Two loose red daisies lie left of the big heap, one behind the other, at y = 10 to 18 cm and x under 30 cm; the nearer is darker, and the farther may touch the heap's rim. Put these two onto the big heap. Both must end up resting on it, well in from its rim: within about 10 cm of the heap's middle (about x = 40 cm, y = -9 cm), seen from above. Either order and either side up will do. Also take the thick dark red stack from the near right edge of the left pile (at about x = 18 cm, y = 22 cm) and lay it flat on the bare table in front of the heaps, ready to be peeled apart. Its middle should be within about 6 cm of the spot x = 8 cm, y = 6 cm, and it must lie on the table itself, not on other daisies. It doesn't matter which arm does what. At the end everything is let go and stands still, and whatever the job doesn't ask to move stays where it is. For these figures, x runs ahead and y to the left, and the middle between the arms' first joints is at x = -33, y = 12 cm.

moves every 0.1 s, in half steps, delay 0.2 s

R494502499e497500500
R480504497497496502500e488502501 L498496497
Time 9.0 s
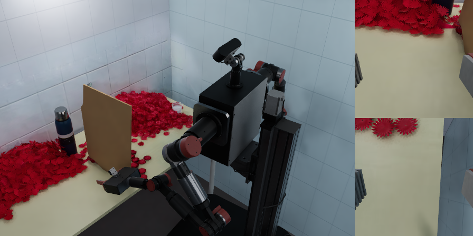C534 R554797706457585530559501581070e630786666 L417790556424537553558503582070e530779475

R463508493494490505500e478504501 L498496497
R442512488492486506500e467506502
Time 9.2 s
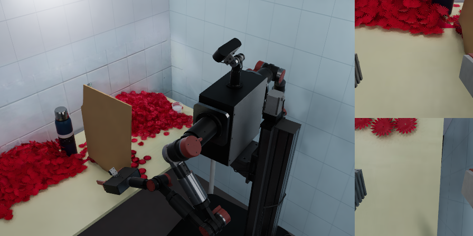C534 R554798706458585530559501581070e629786666 L417790556424537553558503582070e530779475

R425516483490484507500e457506502
R409516477489480508500e447506502
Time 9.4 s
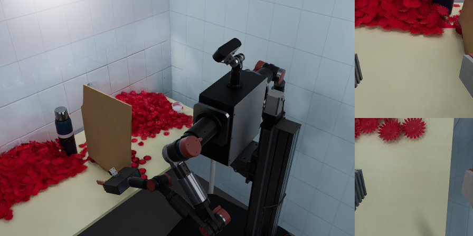C534 R549799705455585526556504583070e627786667 L417790556424537553558503582070e530779475

R394516470488476511500e437504501
R381514463488472511500e431502501
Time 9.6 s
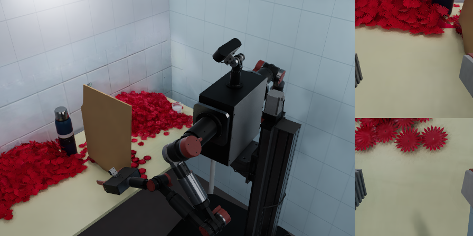C534 R541801703452585520550509586070e621787667 L417790556424537553558503582070e530779475

R373512451488470511500e422498502
R363506441488468514500e420494502
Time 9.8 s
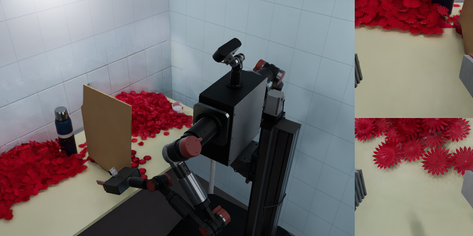C534 R529803700447584511541514590070e614787667 L417790556424537553558503582070e530779475

R361502431489466513500e415488502
R359498422494464512500e412482502
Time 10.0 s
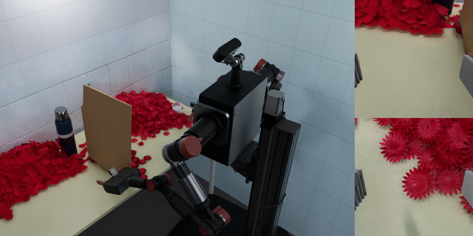C534 R515805694443582501530520593070e605787667 L417790556424537553558503582070e530779475

R362494412497462512500e411476500
R367492406497462512500e411470500
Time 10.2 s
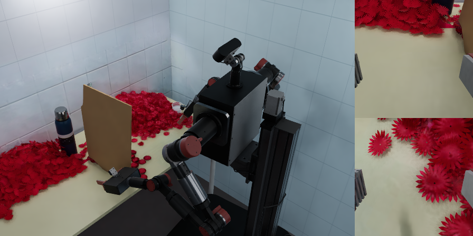C534 R500806687440579490516524596070e596786668 L417790556424537553558503582070e530779475

R374488401500462510500e411464500
R386490398503464508500e414460498
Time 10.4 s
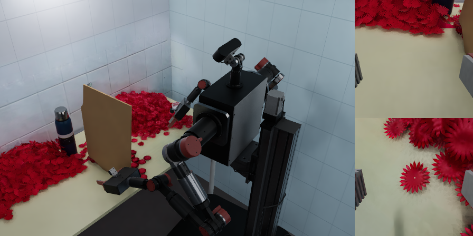C534 R485806677439577480501526597070e587783668 L417790556424537553558503582070e530779475

R397490399506464508500e420456496
R411494404507466507500e426454494
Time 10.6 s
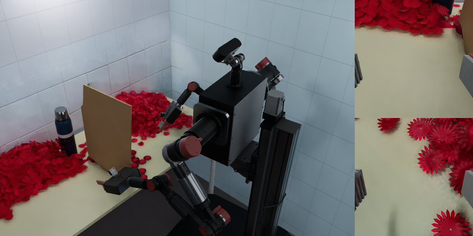C534 R472805666440575472487525596070e577779668 L417790556424537553558503582070e530779475

R421496412511470505500e431452493
R435500421514472505500e437452491
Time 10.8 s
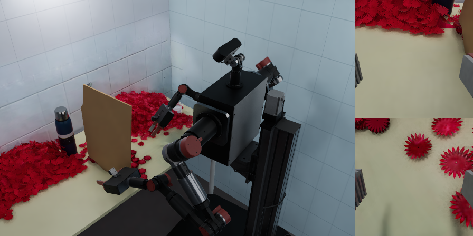C534 R461805656443574466473522594070e569774667 L417790556424537553558503582070e530779475

R446504433515474504500e446454490
R454506444515478504500e450454489
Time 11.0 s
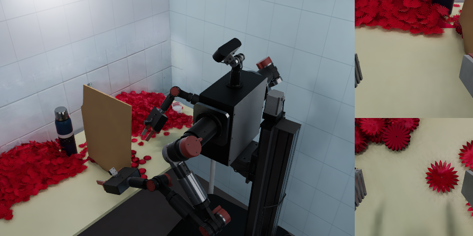C534 R452805645446575463460516590070e560768666 L417790556424537553558503582070e530779475

R463506455515480504500e457458489
R471508467514484502500e465460489
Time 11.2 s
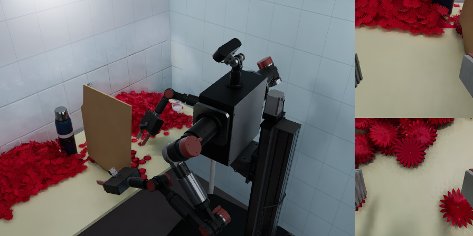C534 R448807640448577462454512588070e556764665 L417790556424537553558503582070e530779475

R476506478513488501500e471466491
R483506483510490500500e477472492
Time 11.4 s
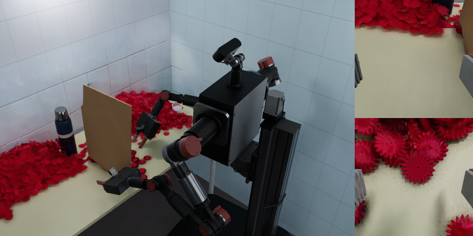C534 R445808636450579463448506585070e552760664 L417790556424537553558503582070e530779475

R487504489507492502500e484480495
R494500495504496502500e493490498
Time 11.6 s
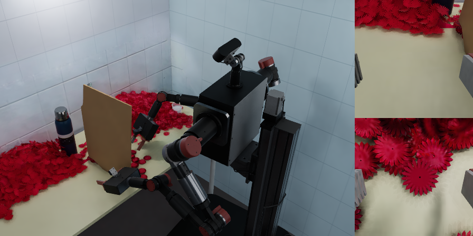C534 R443809633452580465444503583070e549757663 L417790556424537553558503582070e530779475

R496498498e496494498
hold
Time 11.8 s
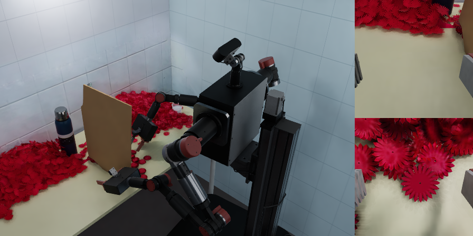C534 R442809633452581466442500581070e547755662 L417790556424537553558503582070e530779475

hold
hold
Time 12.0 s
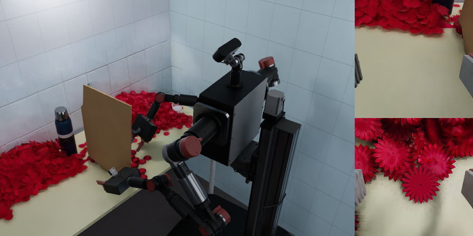C534 R441809632453581466442500581070e547755662 L417790556424537553558503582070e530779475

hold
R493510500500500500495
R487520502500500500495
R487520502500500500493
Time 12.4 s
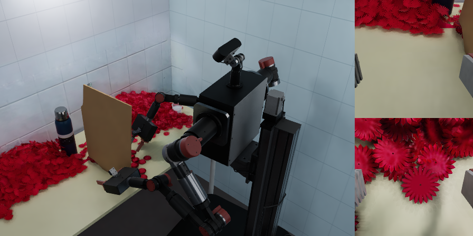C534 R441811633452581466442500581068e547754662 L417790556424537553558503582070e530779475

R491510501500500500493
R498512501500500500493
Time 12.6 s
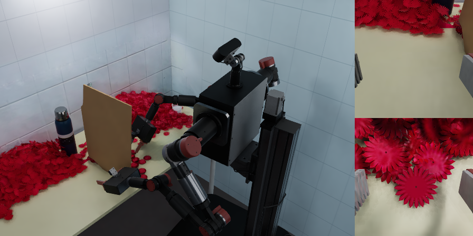C534 R439813633453581466442500581063e546752662 L417790556424537553558503582070e530779475

R500518500500500500493
R499516498500500500493
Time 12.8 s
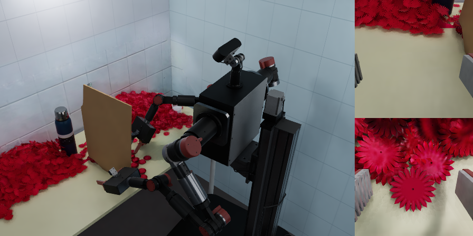C534 R439813633453581466442500581060e545752661 L417790556424537553558503582070e530779475

R499512498
R500512500
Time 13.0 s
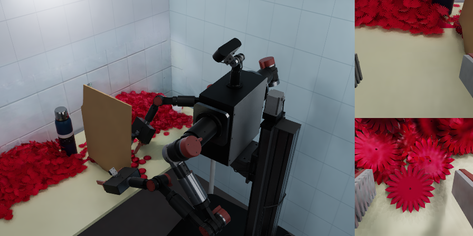C534 R439815633452581466442499581055e545752661 L417790556424537553558503582070e530779475

R500508500500500500493
R500502500500500500495
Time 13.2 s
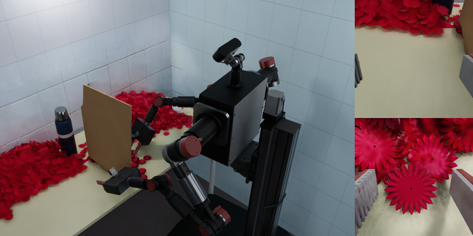C534 R439817633452581466442499581052e545751661 L417790556424537553558503582070e530779475

R499500498498500501493
R500500500500500500493
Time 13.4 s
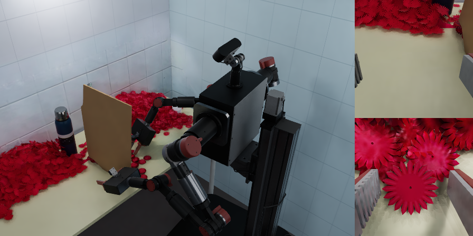C534 R439817633452581466442499581048e545751661 L417790556424537553558503582070e530779475

R500500500500500500493
R499498498500500500493
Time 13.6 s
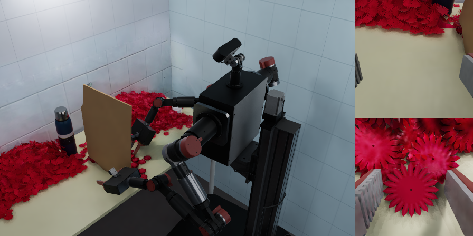C534 R439817633452581466442499581043e545751661 L417790556424537553558503582070e530779475

R500500500500500500493
R500500500500500500493
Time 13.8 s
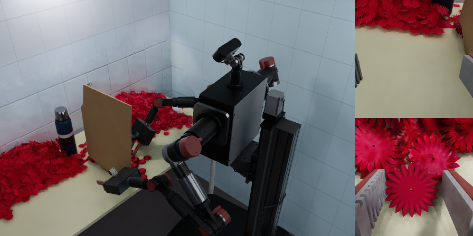C534 R439817633452581466442499581038e545752661 L417790556424537553558503582070e530779475

R500500500500500500493
R500500500500500500493
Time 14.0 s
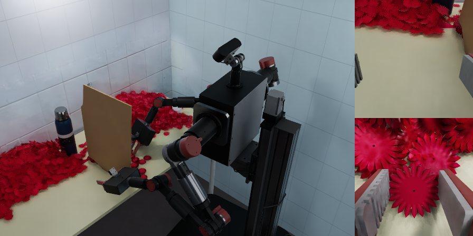C534 R439817633452581466442500581034e545752661 L417790556424537553558503582070e530779475

R502500499500500500493
R500500500500500500506
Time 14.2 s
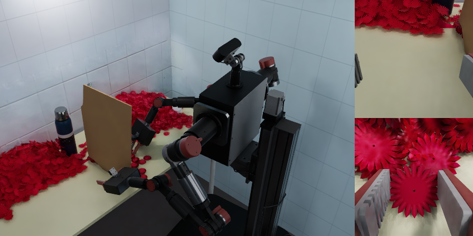C534 R439817633452581466442500581033e545752661 L417790556424537553558503582070e530779475

hold
R500488500
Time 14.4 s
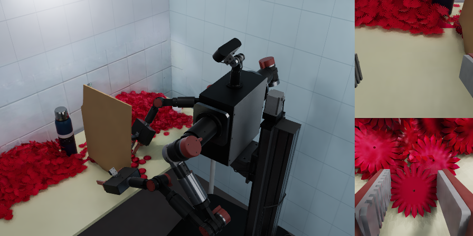C534 R439817633452581466441499581032e545752661 L417790556424537553558503582070e530779475

R500476500
R500472500
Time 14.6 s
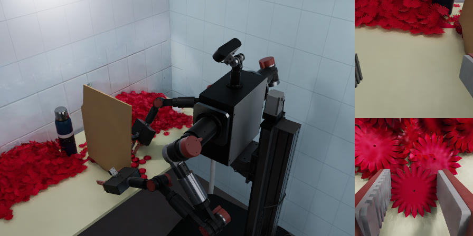C534 R439817633452581466442500581032e545752661 L417790556424537553558503582070e530779475

R501474502
R500474500
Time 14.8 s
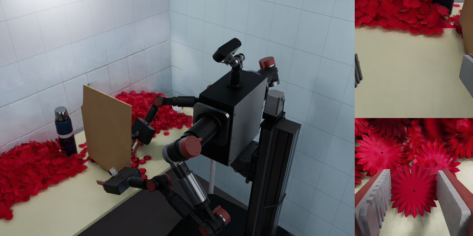C534 R439814632452581465441500581032e545752661 L417790556424537553558503582070e530779475

R500484500e499498488
Re499500488
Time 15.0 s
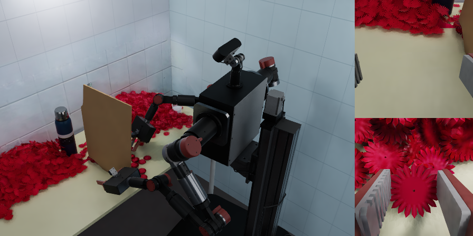C534 R439810632452581465442500581032e545752661 L417790556424537553558503582070e530779475

hold
hold
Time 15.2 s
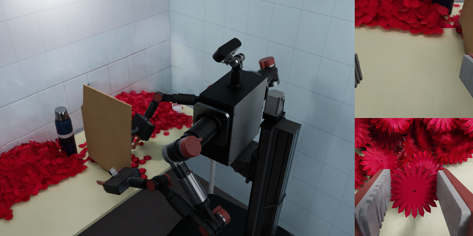C534 R438809633452581466442499581032e545751661 L417790556424537553558503582070e530779475

R503502500e501502502
R512504503499502496500e506510501
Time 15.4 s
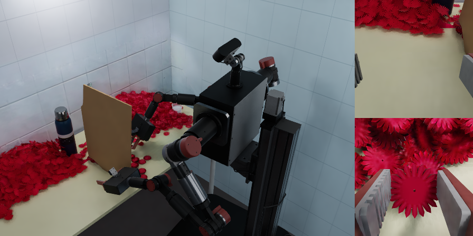C534 R438809633452581466442499581032e545751660 L417790556424537553558503582070e530779475

R527506507501506492500e514520499
R541508512502510489500e523534501
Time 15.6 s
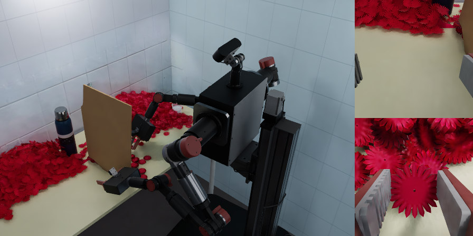C534 R439810633453581466442500581032e546752660 L417790556424537553558503582070e530779475

R553512518503514488500e529540499
R562512524505520486500e536546499
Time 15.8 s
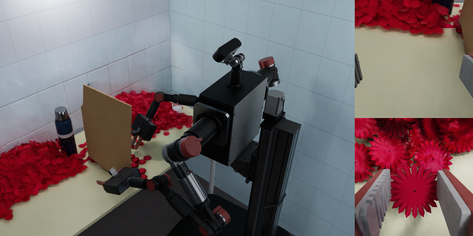C534 R443810634454583468444502583032e547755660 L417790556424537553558503582070e530779475

R571514530505524484500e539546496
R579514534505526484500e542546494
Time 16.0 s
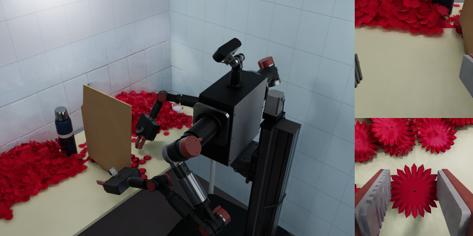C534 R451811637457586473452504588032e552760660 L417790556424537553558503582070e530779475

R585512535507528485500e547546493
R586510536508530487500e549544492
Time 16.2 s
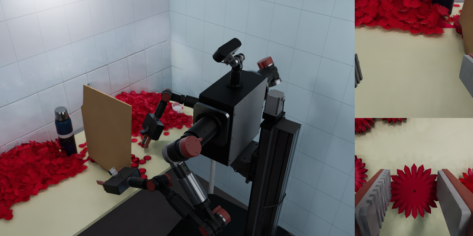C534 R459812641460589479462505592032e556765660 L417790556424537553558503582070e530779475

R584506533509532489500e546538491
R578502530507530490500e541532492
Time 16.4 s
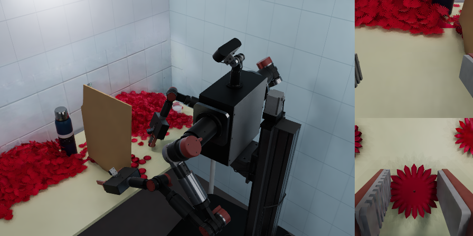C534 R466813644462591485470504595032e560769659 L417790556424537553558503582070e530779475

R568502525504524492500e535526494
R550500518504520495500e528518494
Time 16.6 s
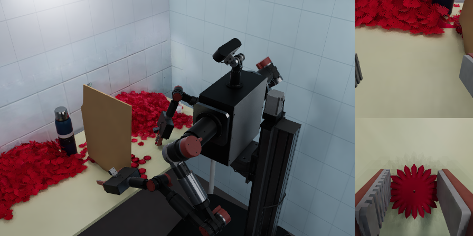C534 R477813648465594493485502599032e566774658 L417790556424537553558503582070e530779475

R529500509503512498500e516510495
R510500503e506504498
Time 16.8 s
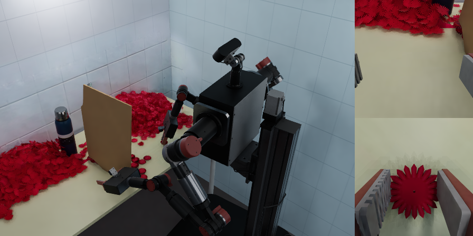C534 R481813650467594496492501600032e568775657 L417790556424537553558503582070e530779475

hold
hold
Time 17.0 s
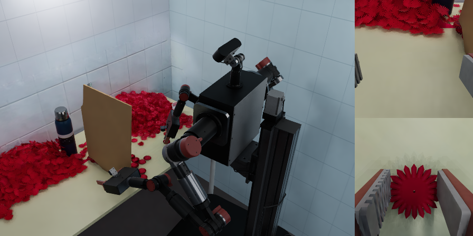C534 R484813651467594498495500600032e570776657 L417790556424537553558503582070e530779475

hold
hold
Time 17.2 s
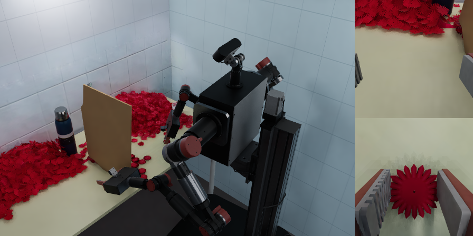C534 R484813651467594499495500600032e570776657 L417790556424537553558503582070e530779475

R502512499
R500520500
R500516500
R500510500
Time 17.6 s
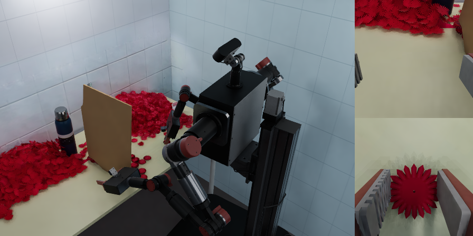C534 R484815651467594499495500600032e571777657 L417790556424537553558503582070e530779475

R500510500
R500506500500500500520
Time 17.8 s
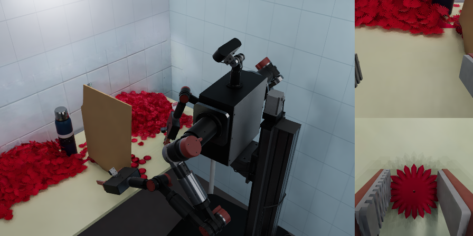C534 R484816651467594499495500600032e571777657 L417790556424537553558503582070e530779475

R500502500500500500520
R500500500500500500511
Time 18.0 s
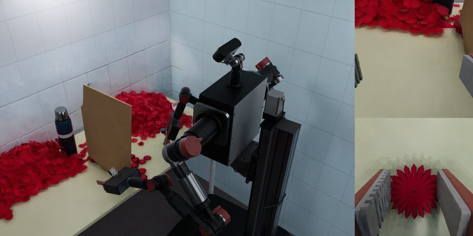C534 R484817651467594499495500600036e571777657 L417790556424537553558503582070e530779475

hold
hold
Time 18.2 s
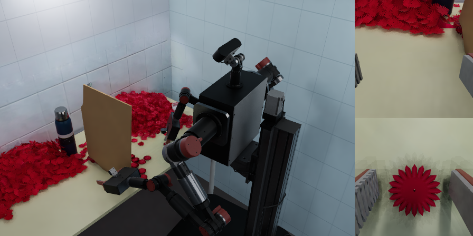C534 R484817651467594499495500600051e571777657 L417790556424537553558503582070e530779475

hold
R500488500
R500476500
R502474499
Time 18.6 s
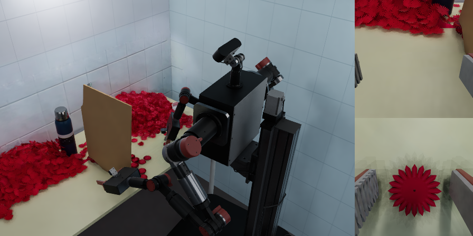C534 R484817651467595499495500600052e571777657 L417790556424537553558503582070e530779475

R500472500
R498472501
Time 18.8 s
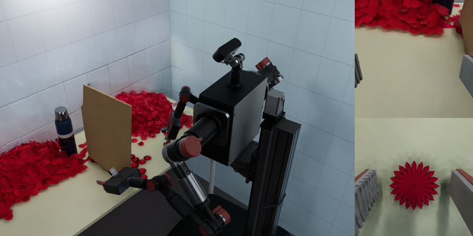C534 R485815651468595499495500600052e571777657 L417790556424537553558503582070e530779475

R497472500
R499484498
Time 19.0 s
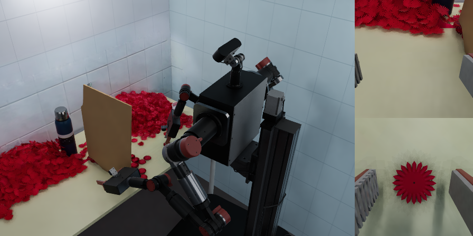C534 R485811651468595499495500600052e569776657 L417790556424537553558503582070e530779475

R500496500
hold
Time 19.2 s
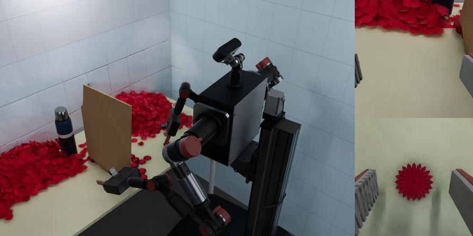C534 R484809651468595499495500600052e568775657 L417790556424537553558503582070e530779475

hold
hold
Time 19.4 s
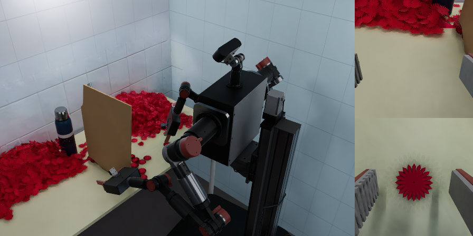C534 R484809651468595499495500600052e568775657 L417790556424537553558503582070e530779475

R491500501500504500500e494496499
R469502508501514504500e486490498
R442504515503524508500e475482493
R420504519504532509500e465472489
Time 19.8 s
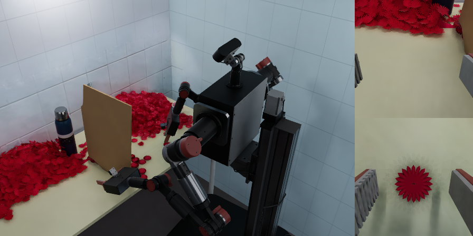C534 R483809651467594500498500600052e567774657 L417790556424537553558503582070e530779475

R405502522505536514500e458466486
R399500521507538520500e458464483
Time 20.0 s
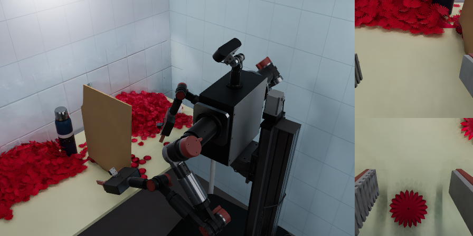C534 R475810653464593505510499600052e564772656 L417790556424537553558503582070e530779475

R401498520508536521500e458462483
R409494517508530521500e460458482
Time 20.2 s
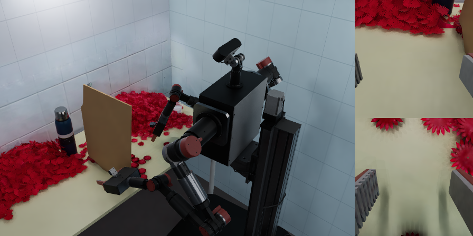C534 R462811657459590514529498596052e558767654 L417790556424537553558503582070e530779475

R419490512508524521500e465462483
R433490507507518520500e471466484
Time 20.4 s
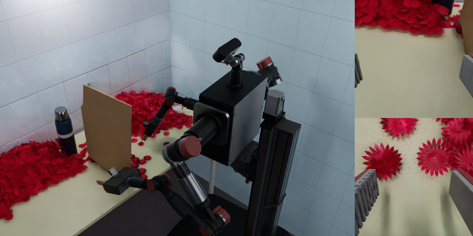C534 R454810658455587521538498592052e555764653 L417790556424537553558503582070e530779475

R451492504506512515500e479474488
R471494501503506508500e487482492
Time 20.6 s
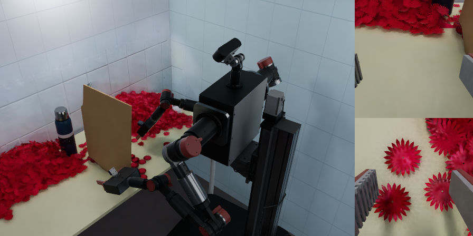C534 R446810659450583527546499589052e552761651 L417790556424537553558503582070e530779475

R489496498e495492496
hold
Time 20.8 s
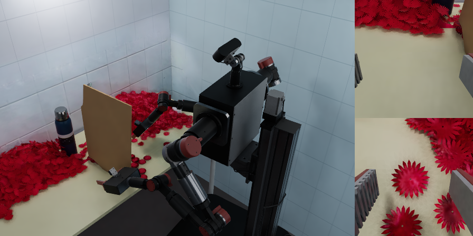C534 R441809660448580531550499587052e550758650 L417790556424537553558503582070e530779475

hold
hold
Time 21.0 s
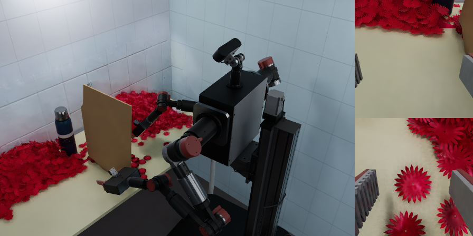C534 R440809660448579531550499587052e549757650 L417790556424537553558503582070e530779475

hold
R495512504
R492522506
R489524505
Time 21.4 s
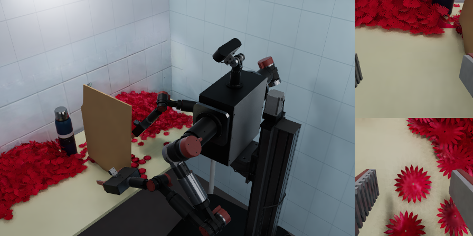C534 R440809660447579531550499587052e549757650 L417790556424537553558503582070e530779475

R488524504
R491516504
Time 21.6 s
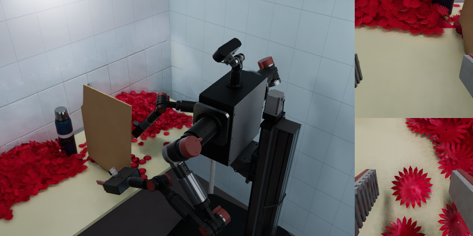C534 R439812661448579531550499586052e548756650 L417790556424537553558503582070e530779475

R497518502
R500524500
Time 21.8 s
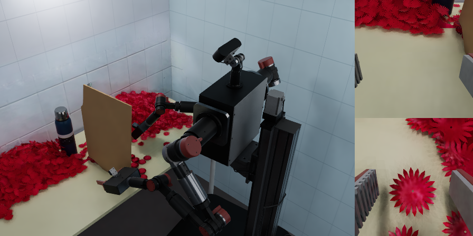C534 R438814661448579531550499587052e548755650 L417790556424537553558503582070e530779475

R500522500
R500516500
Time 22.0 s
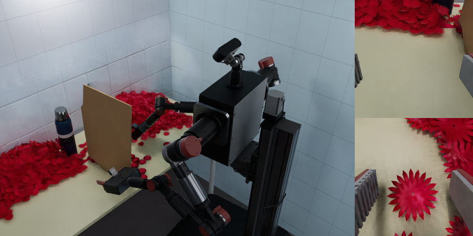C534 R438816661447579531550499587052e547755650 L417790556424537553558503582070e530779475

R500506500500500500495
R500500500500500500495
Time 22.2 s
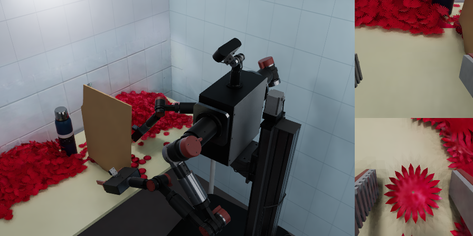C534 R438818661447579531550499587052e547755650 L417790556424537553558503582070e530779475

R500502500500500500493
R500500500500500500493
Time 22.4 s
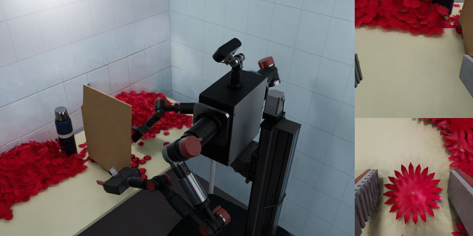C534 R438819661447579531550499587048e547755650 L417790556424537553558503582070e530779475

R500500500500500500493
R500500500500500500493
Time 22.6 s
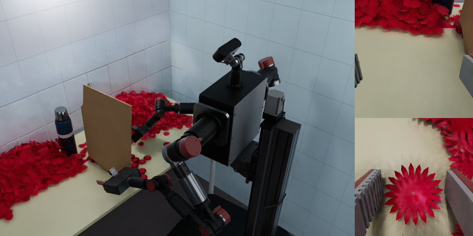C534 R437819661447579531550499587042e547755650 L417790556424537553558503582070e530779475

R500500500500500500493
R500500500500500500493
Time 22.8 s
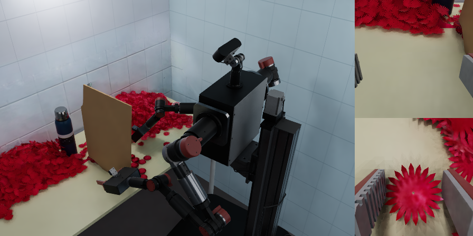C534 R437819661447579531550499587037e547755650 L417790556424537553558503582070e530779475

R500500500500500500493
R500500500500500500493
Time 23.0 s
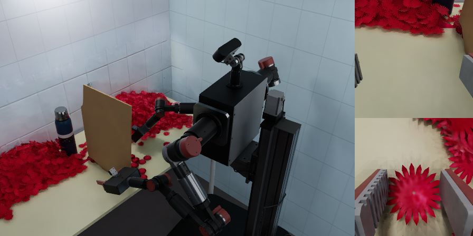C534 R437819661447579531550499587036e547755650 L417790556424537553558503582070e530779475

R500500500500500500495
R500500500500500500495
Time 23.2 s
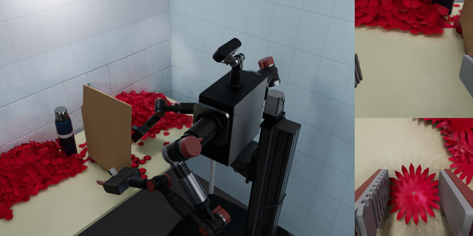C534 R437819661447579531550499587035e547755650 L417790556424537553558503582070e530779475

R500488500500500500506
R500476500
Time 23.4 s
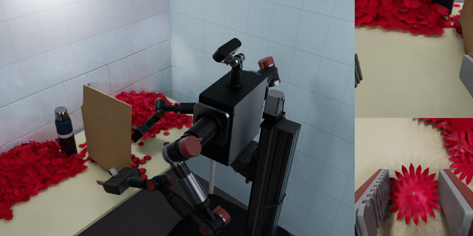C534 R437819661447579531550499587034e547755650 L417790556424537553558503582070e530779475

R500472500
R500474500
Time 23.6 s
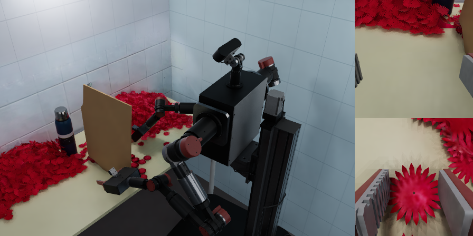C534 R438817661447579531550499587034e547755650 L417790556424537553558503582070e530779475

R500474500
R500472500
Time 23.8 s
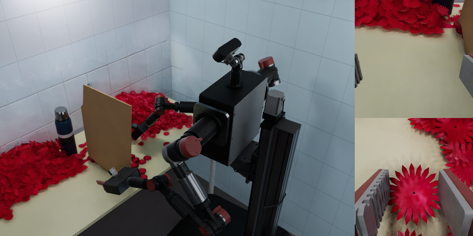C534 R438814661447579531550499587034e547755650 L417790556424537553558503582070e530779475

R500472500
R500472500
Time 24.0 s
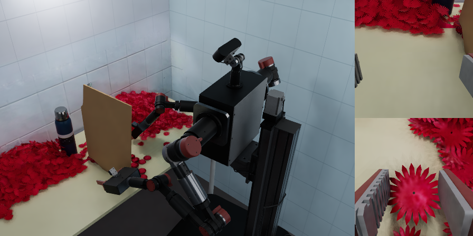C534 R438811661447579531550499587034e547755650 L417790556424537553558503582070e530779475

R499472498e500496490
R498472501e499496488
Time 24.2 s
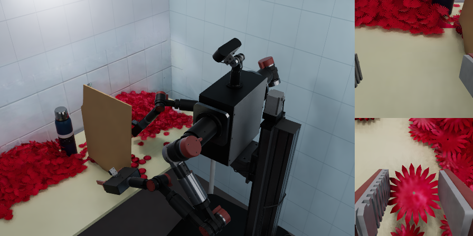C534 R438808661447579531550499587034e547754650 L417790556424537553558503582070e530779475

R500482500
R500494497
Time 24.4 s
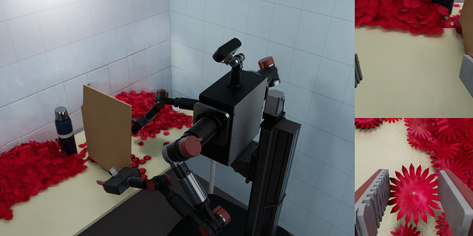C534 R437805661447579531550499586034e547754650 L417790556424537553558503582070e530779475

hold
hold
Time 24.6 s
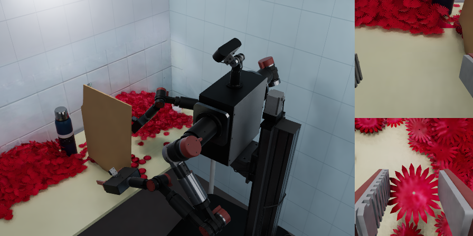C534 R437804661447579531550500586034e547754649 L417790556424537553558503582070e530779475

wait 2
R496496505e500500500
R493488520500498503500e499498506
R488480538e498498511
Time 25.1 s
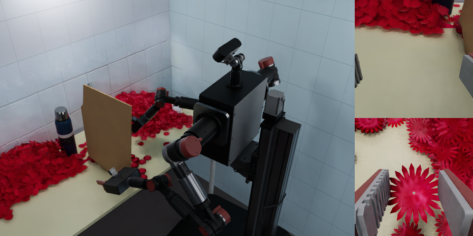C534 R437803661447579531550500586034e547754649 L417790556424537553558503582070e530779475

R485472558500496503500e495490516
R482462577498494504500e494490522
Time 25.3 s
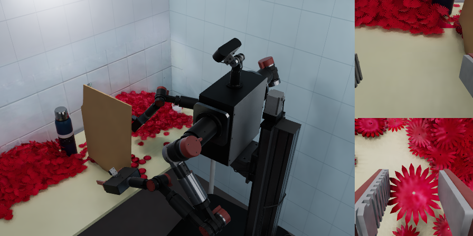C534 R437802663446579530549500587034e547753649 L417790556424537553558503582070e530779475

R483458596499496506500e492486526
R488458610500498507500e493484527
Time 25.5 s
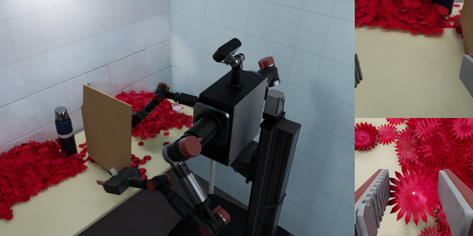C534 R434798673445578528546501589034e546752652 L417790556424537553558503582070e530779475

R495460620502498506500e492484530
R506464627502498506500e492482533
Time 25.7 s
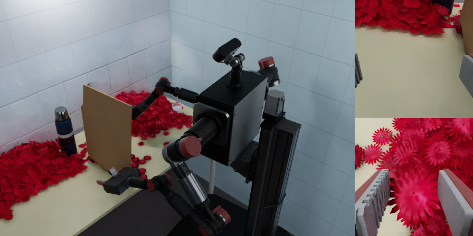C534 R433794681443577527545502589034e545751654 L417790556424537553558503582070e530779475

R513470629502500506500e494482532
R520480626502500503500e495482534
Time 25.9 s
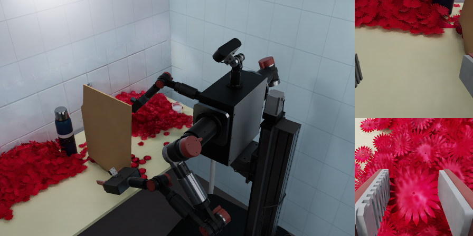C534 R433790695441576527544502590034e545749658 L417790556424537553558503582070e530779475

R526486614502500503500e496484532
R527490602e498488528
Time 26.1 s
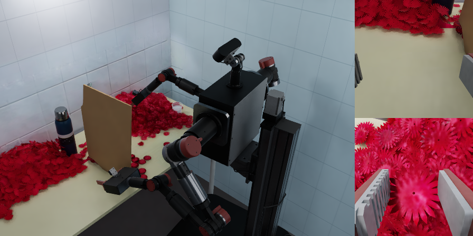C534 R435787709439574528543502590034e544748661 L417790556424537553558503582070e530779475

R526498580501502502500e499490523
R522498561e501494514
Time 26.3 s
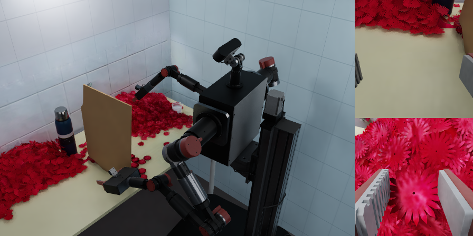C534 R437786721438573529543501590034e544746664 L417790556424537553558503582070e530779475

R513500535503500500500e500498507
R504502512e501502502
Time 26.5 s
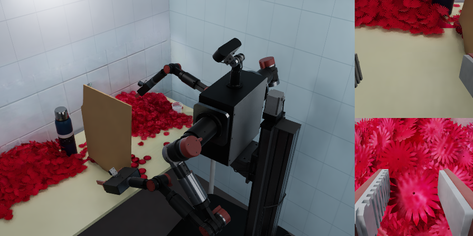C534 R440785729438573530544501590034e543745667 L417790556424537553558503582070e530779475

R501500502
hold
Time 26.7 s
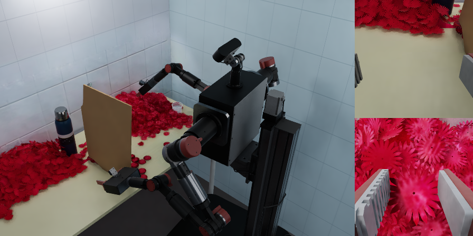C534 R441785732438572530544500590034e544745668 L417790556424537553558503582070e530779475

hold
hold
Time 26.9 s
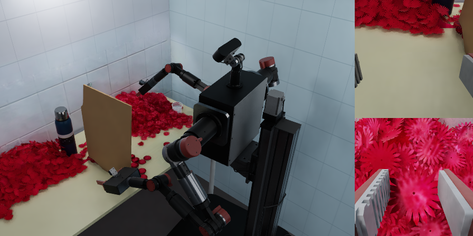C534 R441785732438572530544500590034e544745668 L417790556424537553558503582070e530779475

hold
R500512500
R500524500
R500526500
R500524500
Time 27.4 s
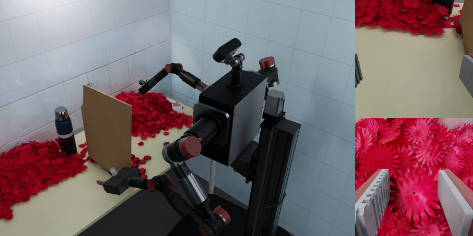C534 R441787732438572531544499590034e544745668 L417790556424537553558503582070e530779475

R500514500
R501510502
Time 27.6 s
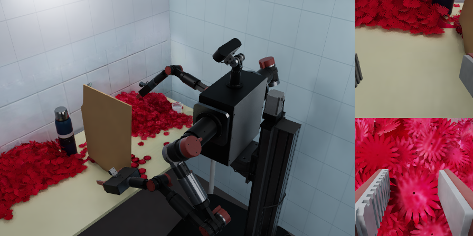C534 R441789732438572531544499590034e544746668 L417790556424537553558503582070e530779475

R500508503
R500506500500500500514
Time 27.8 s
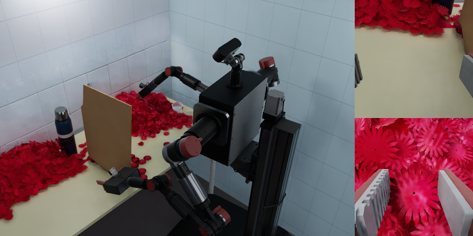C534 R441790732438572531544499590034e545746668 L417790556424537553558503582070e530779475

R500502500500502500513
R500500500500502500506
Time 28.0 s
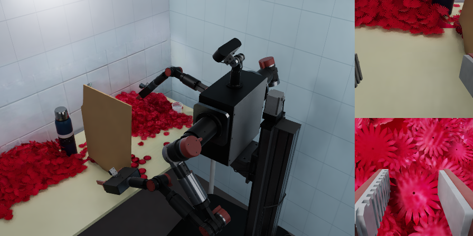C534 R441791732438572531544499590037e545747668 L417790556424537553558503582070e530779475

hold
hold
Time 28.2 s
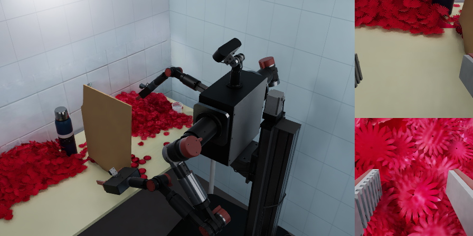C534 R441791733438572531544500590047e545747668 L417790556424537553558503582070e530779475

hold
R500488500
R500476500
R500474500500500500505
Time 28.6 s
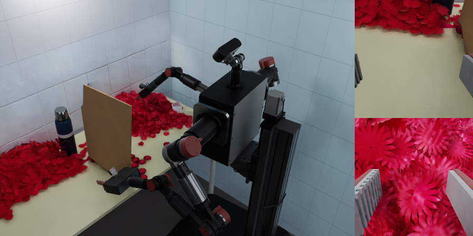C534 R441791733438572531544500590047e545747668 L417790556424537553558503582070e530779475

R500472500500500500505e499496508
R500472500e500498510
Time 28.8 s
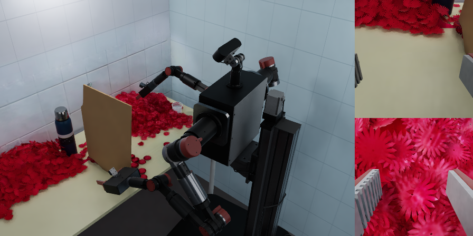C534 R441789733438572531544500590048e544746668 L417790556424537553558503582070e530779475

R500472500
R500484500
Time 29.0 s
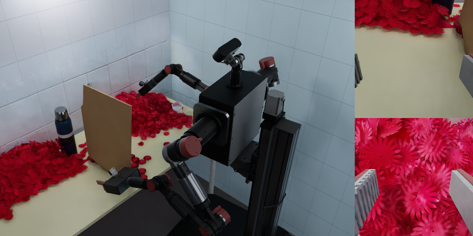C534 R441786732438572531544500590052e544746668 L417790556424537553558503582070e530779475

R500496500
hold
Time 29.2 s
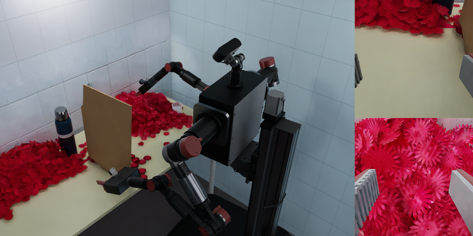C534 R441783733438572531544499590052e544745669 L417790556424537553558503582070e530779475

hold
hold
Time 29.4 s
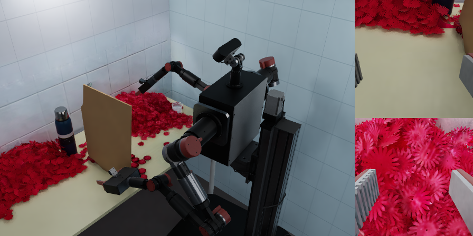C534 R441783733438572531544499590052e544745669 L417790556424537553558503582070e530779475

R499500498e501502502
R496498491501496502500e503506500
R494498478501494502500e508514497
R494500468503492500500e510522497
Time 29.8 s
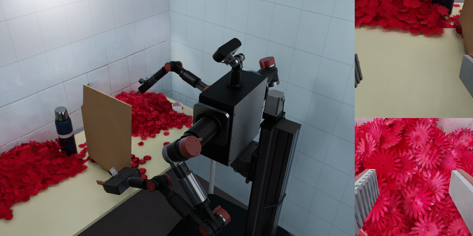C534 R441782732438572531544499590052e544745669 L417790556424537553558503582070e530779475

R490502455506488501500e514528495
R488508439504486502500e518534494
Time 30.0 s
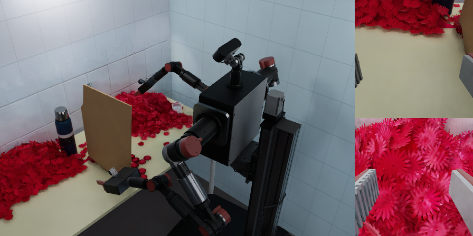C534 R440782729436571530541499591052e545747669 L417790556424537553558503582070e530779475

R488514422503482500500e521536495
R489520404503476498500e522538494
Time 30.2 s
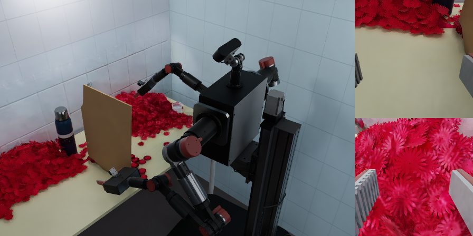C534 R438782722434570527535497593052e547751668 L417790556424537553558503582070e530779475

R495530388503474498500e527540493
R500540374502472496500e530542493
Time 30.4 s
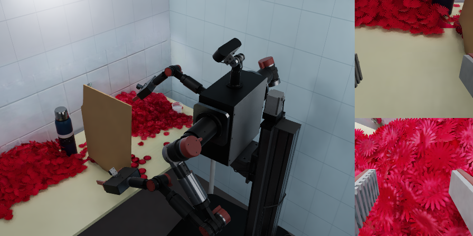C534 R437783714432570523529496596052e549754667 L417790556424537553558503582070e530779475

R509550363498468494500e530538493
R518558358497468492500e530536493
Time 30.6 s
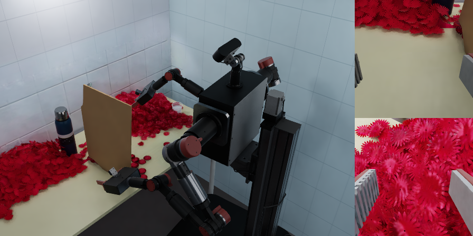C534 R437787701431570517519495598052e551758666 L417790556424537553558503582070e530779475

R529564360497470490500e528534494
R537562367497470490500e526530496
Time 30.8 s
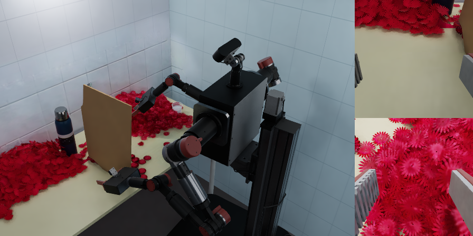C534 R438792686431572508507495600052e555762666 L417790556424537553558503582070e530779475

R540558382497472490500e525526497
R540550402497478490500e520520497
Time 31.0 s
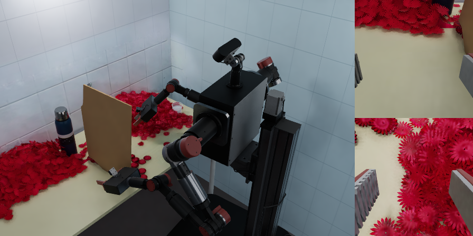C534 R441799671433574500495496600052e558766665 L417790556424537553558503582070e530779475

R533538429497484492500e514514499
R521524460496490495500e509508499
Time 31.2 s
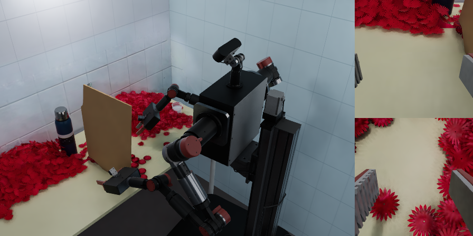C534 R445804658437577493485498599052e560768665 L417790556424537553558503582070e530779475

R508510487e503502500
R502504496
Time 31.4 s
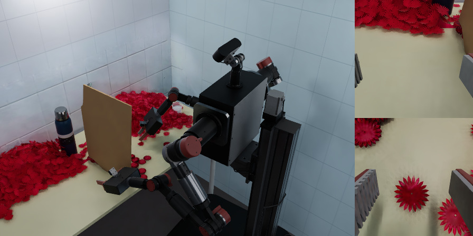C534 R448808652439578488480499598052e562770664 L417790556424537553558503582070e530779475

hold
hold
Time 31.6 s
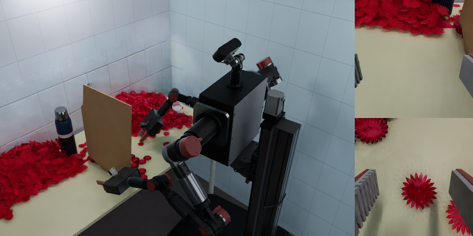C534 R449808651439578487479500598052e562770664 L417790556424537553558503582070e530779475

hold
R498514501
R494524505
R492526506
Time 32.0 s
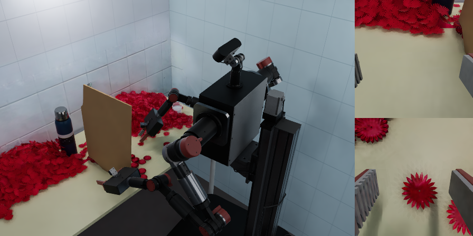C534 R449809651439579487479500598052e562770664 L417790556424537553558503582070e530779475

R491526504
R495518504
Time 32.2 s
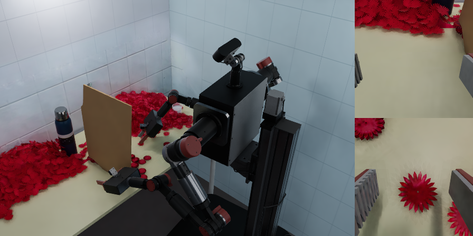C534 R448812652440579487479500598052e562770664 L417790556424537553558503582070e530779475

R498518501
R500526500
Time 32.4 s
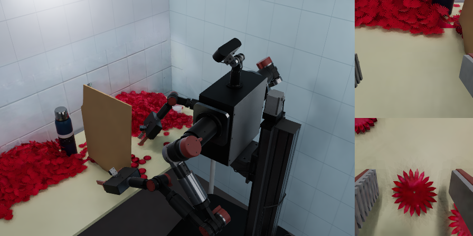C534 R448815652440579487480500598052e562770664 L417790556424537553558503582070e530779475

R502522499
R502516499
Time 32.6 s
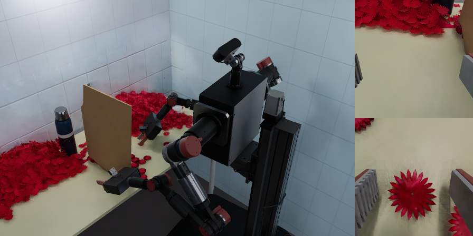C534 R447816652439579487479500598052e562770664 L417790556424537553558503582070e530779475

R500508500500500500495
R500504500502500499495
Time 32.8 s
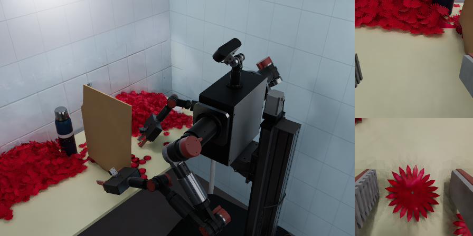C534 R447818652440579487479500598052e562770664 L417790556424537553558503582070e530779475

R500502500502500499493
R502502499500500500493
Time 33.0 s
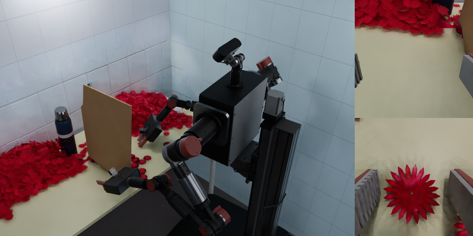C534 R447819652439579488479499598048e562770664 L417790556424537553558503582070e530779475

R502502499500500500493
R501502502500500500493
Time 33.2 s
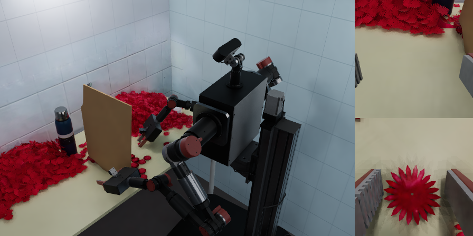C534 R447819652439579488479499598042e562770664 L417790556424537553558503582070e530779475

R500500500500500500493
R500500500500500500493
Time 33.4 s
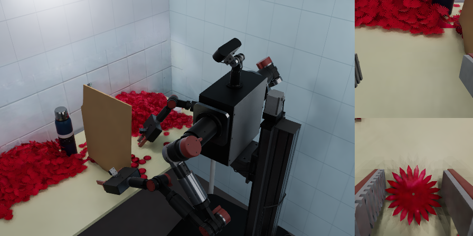C534 R447819652439579488479499598039e562770664 L417790556424537553558503582070e530779475

R500500500500500500493
R500500500500500500493
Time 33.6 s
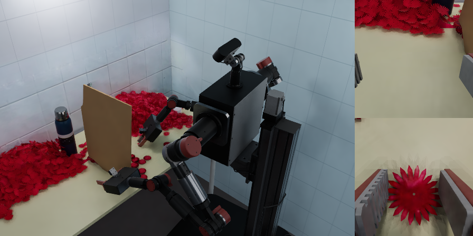C534 R447819652439579488479499598035e562770664 L417790556424537553558503582070e530779475

R500500500500500500493
R500500500500500500493
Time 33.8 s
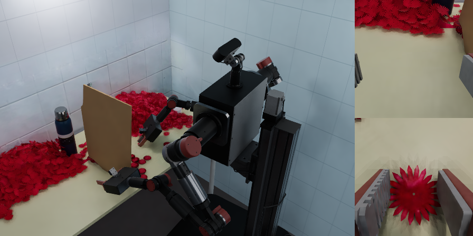C534 R447819652439579488479499598033e562770664 L417790556424537553558503582070e530779475

R500500500500500500495
R500500500500500500506
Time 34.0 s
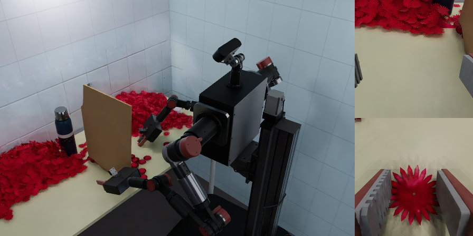C534 R447819652439579488479499598032e562770664 L417790556424537553558503582070e530779475

R500488500
R500476500
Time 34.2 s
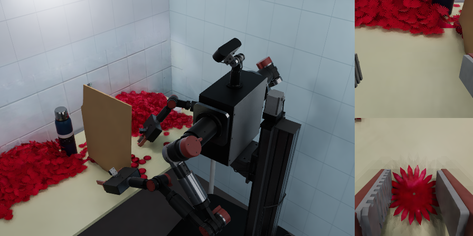C534 R447819652439579488479499598031e562770664 L417790556424537553558503582070e530779475

R500472500
R500472500
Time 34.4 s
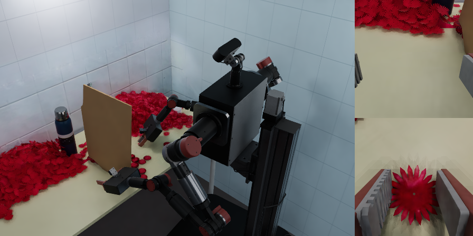C534 R447818652440579487479500598031e562770664 L417790556424537553558503582070e530779475

R500472500
R498472501
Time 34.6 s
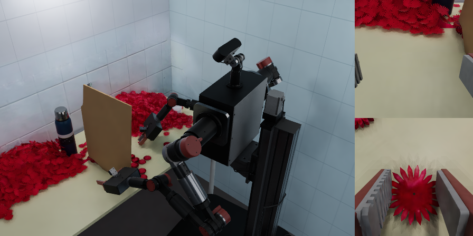C534 R448815652440579487479500598031e562770664 L417790556424537553558503582070e530779475

R498472501
R498472501
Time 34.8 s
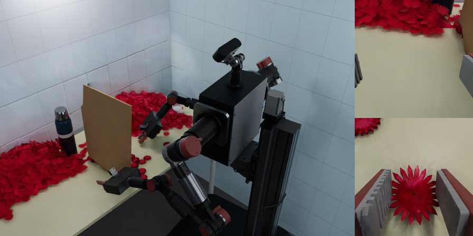C534 R448812652440579487479500598031e561770665 L417790556424537553558503582070e530779475

R500472500
R500472500
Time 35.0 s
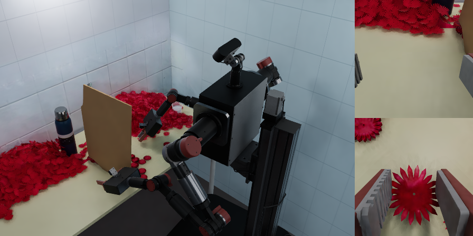C534 R448809652440579487479500598031e561769665 L417790556424537553558503582070e530779475

R500480500
R500492500
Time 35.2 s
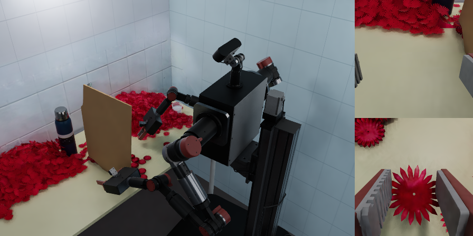C534 R448806652440579487479500598031e560768665 L417790556424537553558503582070e530779475

hold
hold
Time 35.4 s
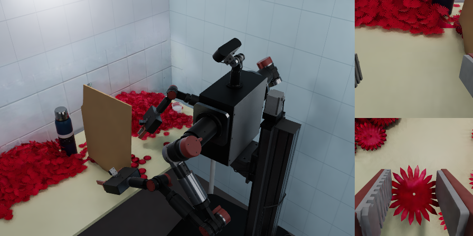C534 R448805652440579487479500598031e559768666 L417790556424537553558503582070e530779475

hold
R493496515501504502500e498498501
R477480554501514504500e490490503
R461462600503526508500e482480506
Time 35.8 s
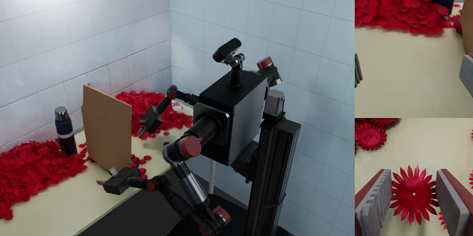C534 R447804652440579488480500598031e559767666 L417790556424537553558503582070e530779475

R456450636503534510500e474472509
R459444661503538510500e470464510
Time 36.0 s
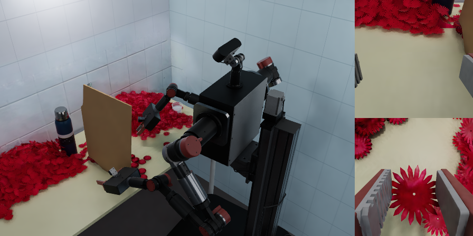C534 R444801660438578493487499599031e558766666 L417790556424537553558503582070e530779475

R470446673501542509500e467458512
R482450669500542507500e468454514
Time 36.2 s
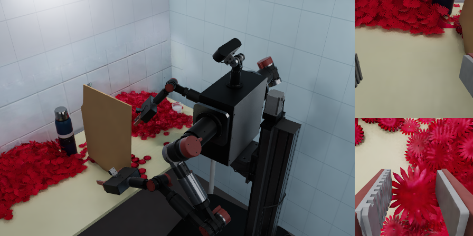C534 R438794682434575506505497600031e554762667 L417790556424537553558503582070e530779475

R492458652501538504500e469452512
R500468629500532503500e474454512
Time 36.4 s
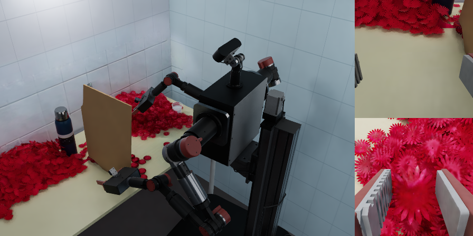C534 R437790696433573514517497598031e552758668 L417790556424537553558503582070e530779475

R506478604497526502500e478460511
R506486577497520502500e483466507
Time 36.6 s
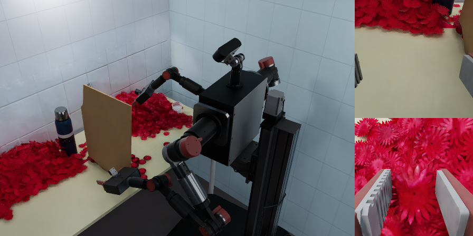C534 R436786712435572523531498595031e548753670 L417790556424537553558503582070e530779475

R505492551498514501500e488474507
R502496526500508500500e494484505
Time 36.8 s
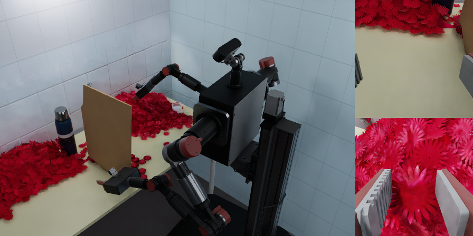C534 R437784724437572529541499591031e546748671 L417790556424537553558503582070e530779475

R499496508e497492502
hold
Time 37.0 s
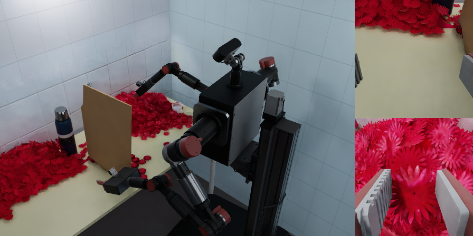C534 R437784727438572531544500590031e545747671 L417790556424537553558503582070e530779475

hold
hold
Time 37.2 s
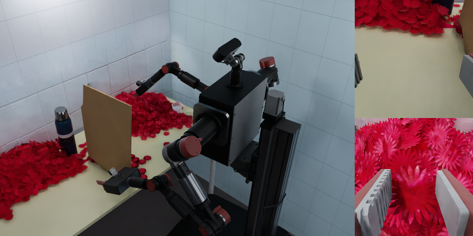C534 R437783727438572531544499590031e545746671 L417790556424537553558503582070e530779475

hold
R500512500
R500524500
R497526500
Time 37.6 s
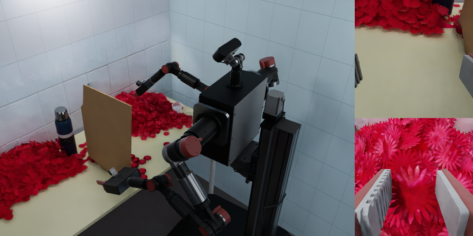C534 R437783727438572531544499590031e545746671 L417790556424537553558503582070e530779475

R499528498
R500518500
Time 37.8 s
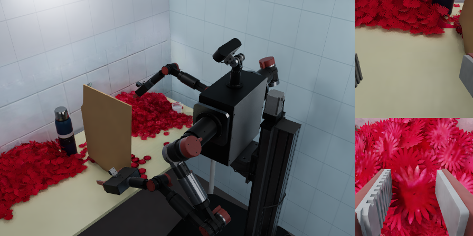C534 R437786727438572531544499590031e545747671 L417790556424537553558503582070e530779475

R500512500
R500504500500500500516
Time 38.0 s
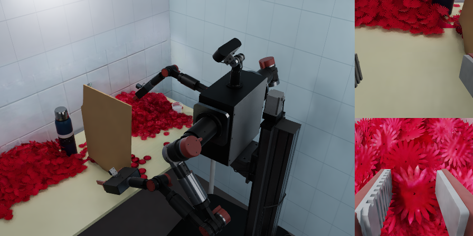C534 R436789727438572531544499590031e545747671 L417790556424537553558503582070e530779475

R500502500499500498516
R500500500500500500508
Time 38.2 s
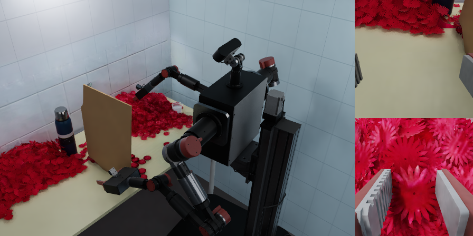C534 R436789727438572531544499590035e546748671 L417790556424537553558503582070e530779475

hold
hold
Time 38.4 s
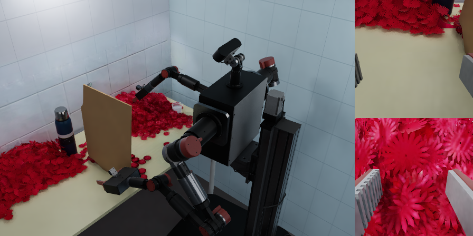C534 R437790727438572531544499590047e546748672 L417790556424537553558503582070e530779475

hold
R500488500
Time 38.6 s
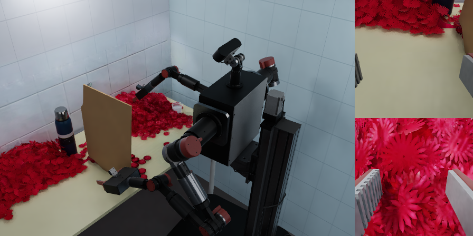C534 R437790727438572531544499590047e546748672 L417790556424537553558503582070e530779475

R500476500
R500486500
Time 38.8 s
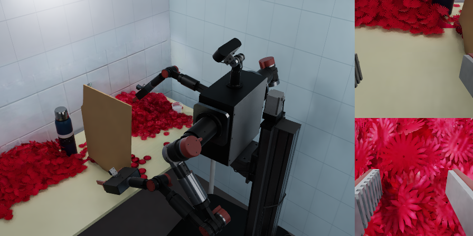C534 R437790727438572531544499590047e546748672 L417790556424537553558503582070e530779475

R505486496500500500523
R512480493500500500523
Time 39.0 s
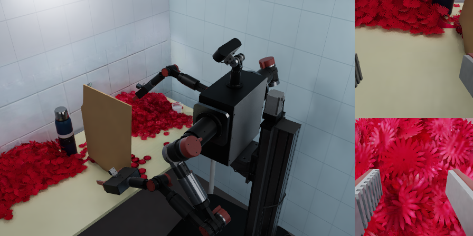C534 R437787727438572531545500590047e545747671 L417790556424537553558503582070e530779475

R514478492500500500514
R514478492
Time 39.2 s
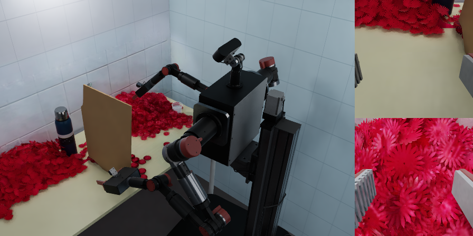C534 R438785727438572531545500589062e545747671 L417790556424537553558503582070e530779475

R512476493
R512478493
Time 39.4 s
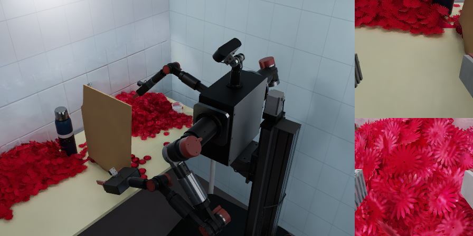C534 R439783726438572532545499589069e545748669 L417790556424537553558503582070e530779475

R514478492
R510482493
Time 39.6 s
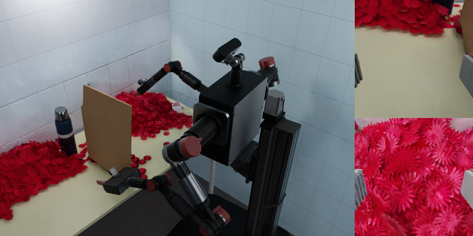C534 R441780726438572532545499589069e545748668 L417790556424537553558503582070e530779475

R505492496
hold
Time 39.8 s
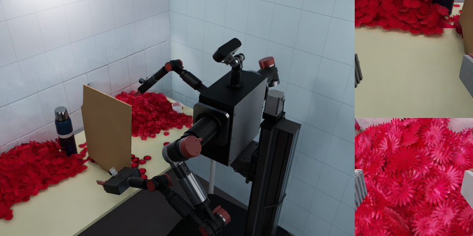C534 R442777725438572532545499589069e545749667 L417790556424537553558503582070e530779475

hold
hold
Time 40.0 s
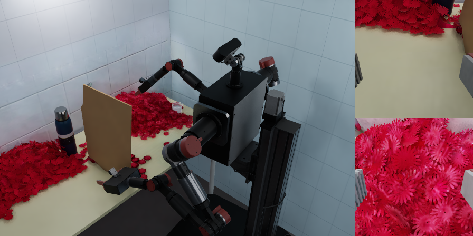C534 R442777725438572532545499589069e545749667 L417790556424537553558503582070e530779475

hold
hold
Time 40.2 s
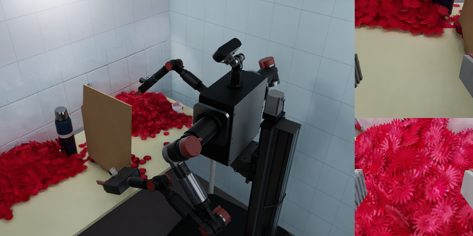C534 R442777725438572532545499589069e545749667 L417790556424537553558503582070e530779475

hold
hold
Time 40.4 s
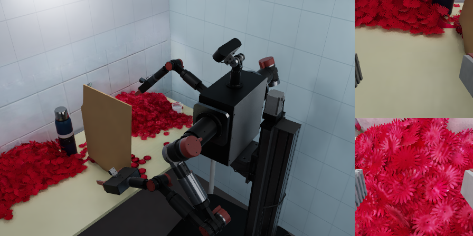C534 R442777725438572532545499589069e545749667 L417790556424537553558503582070e530779475

hold
hold
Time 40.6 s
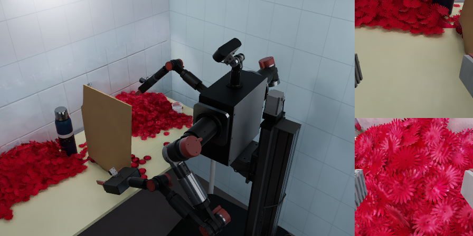C534 R442777725438572532545499589069e545749667 L417790556424537553558503582070e530779475

hold
hold
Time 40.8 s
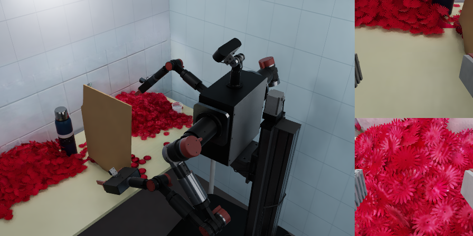C534 R442777725438572532545499589069e545749667 L417790556424537553558503582070e530779475

hold
hold
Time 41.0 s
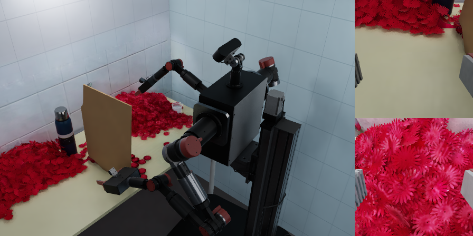C534 R442777725438572532545499589069e545749667 L417790556424537553558503582070e530779475

done
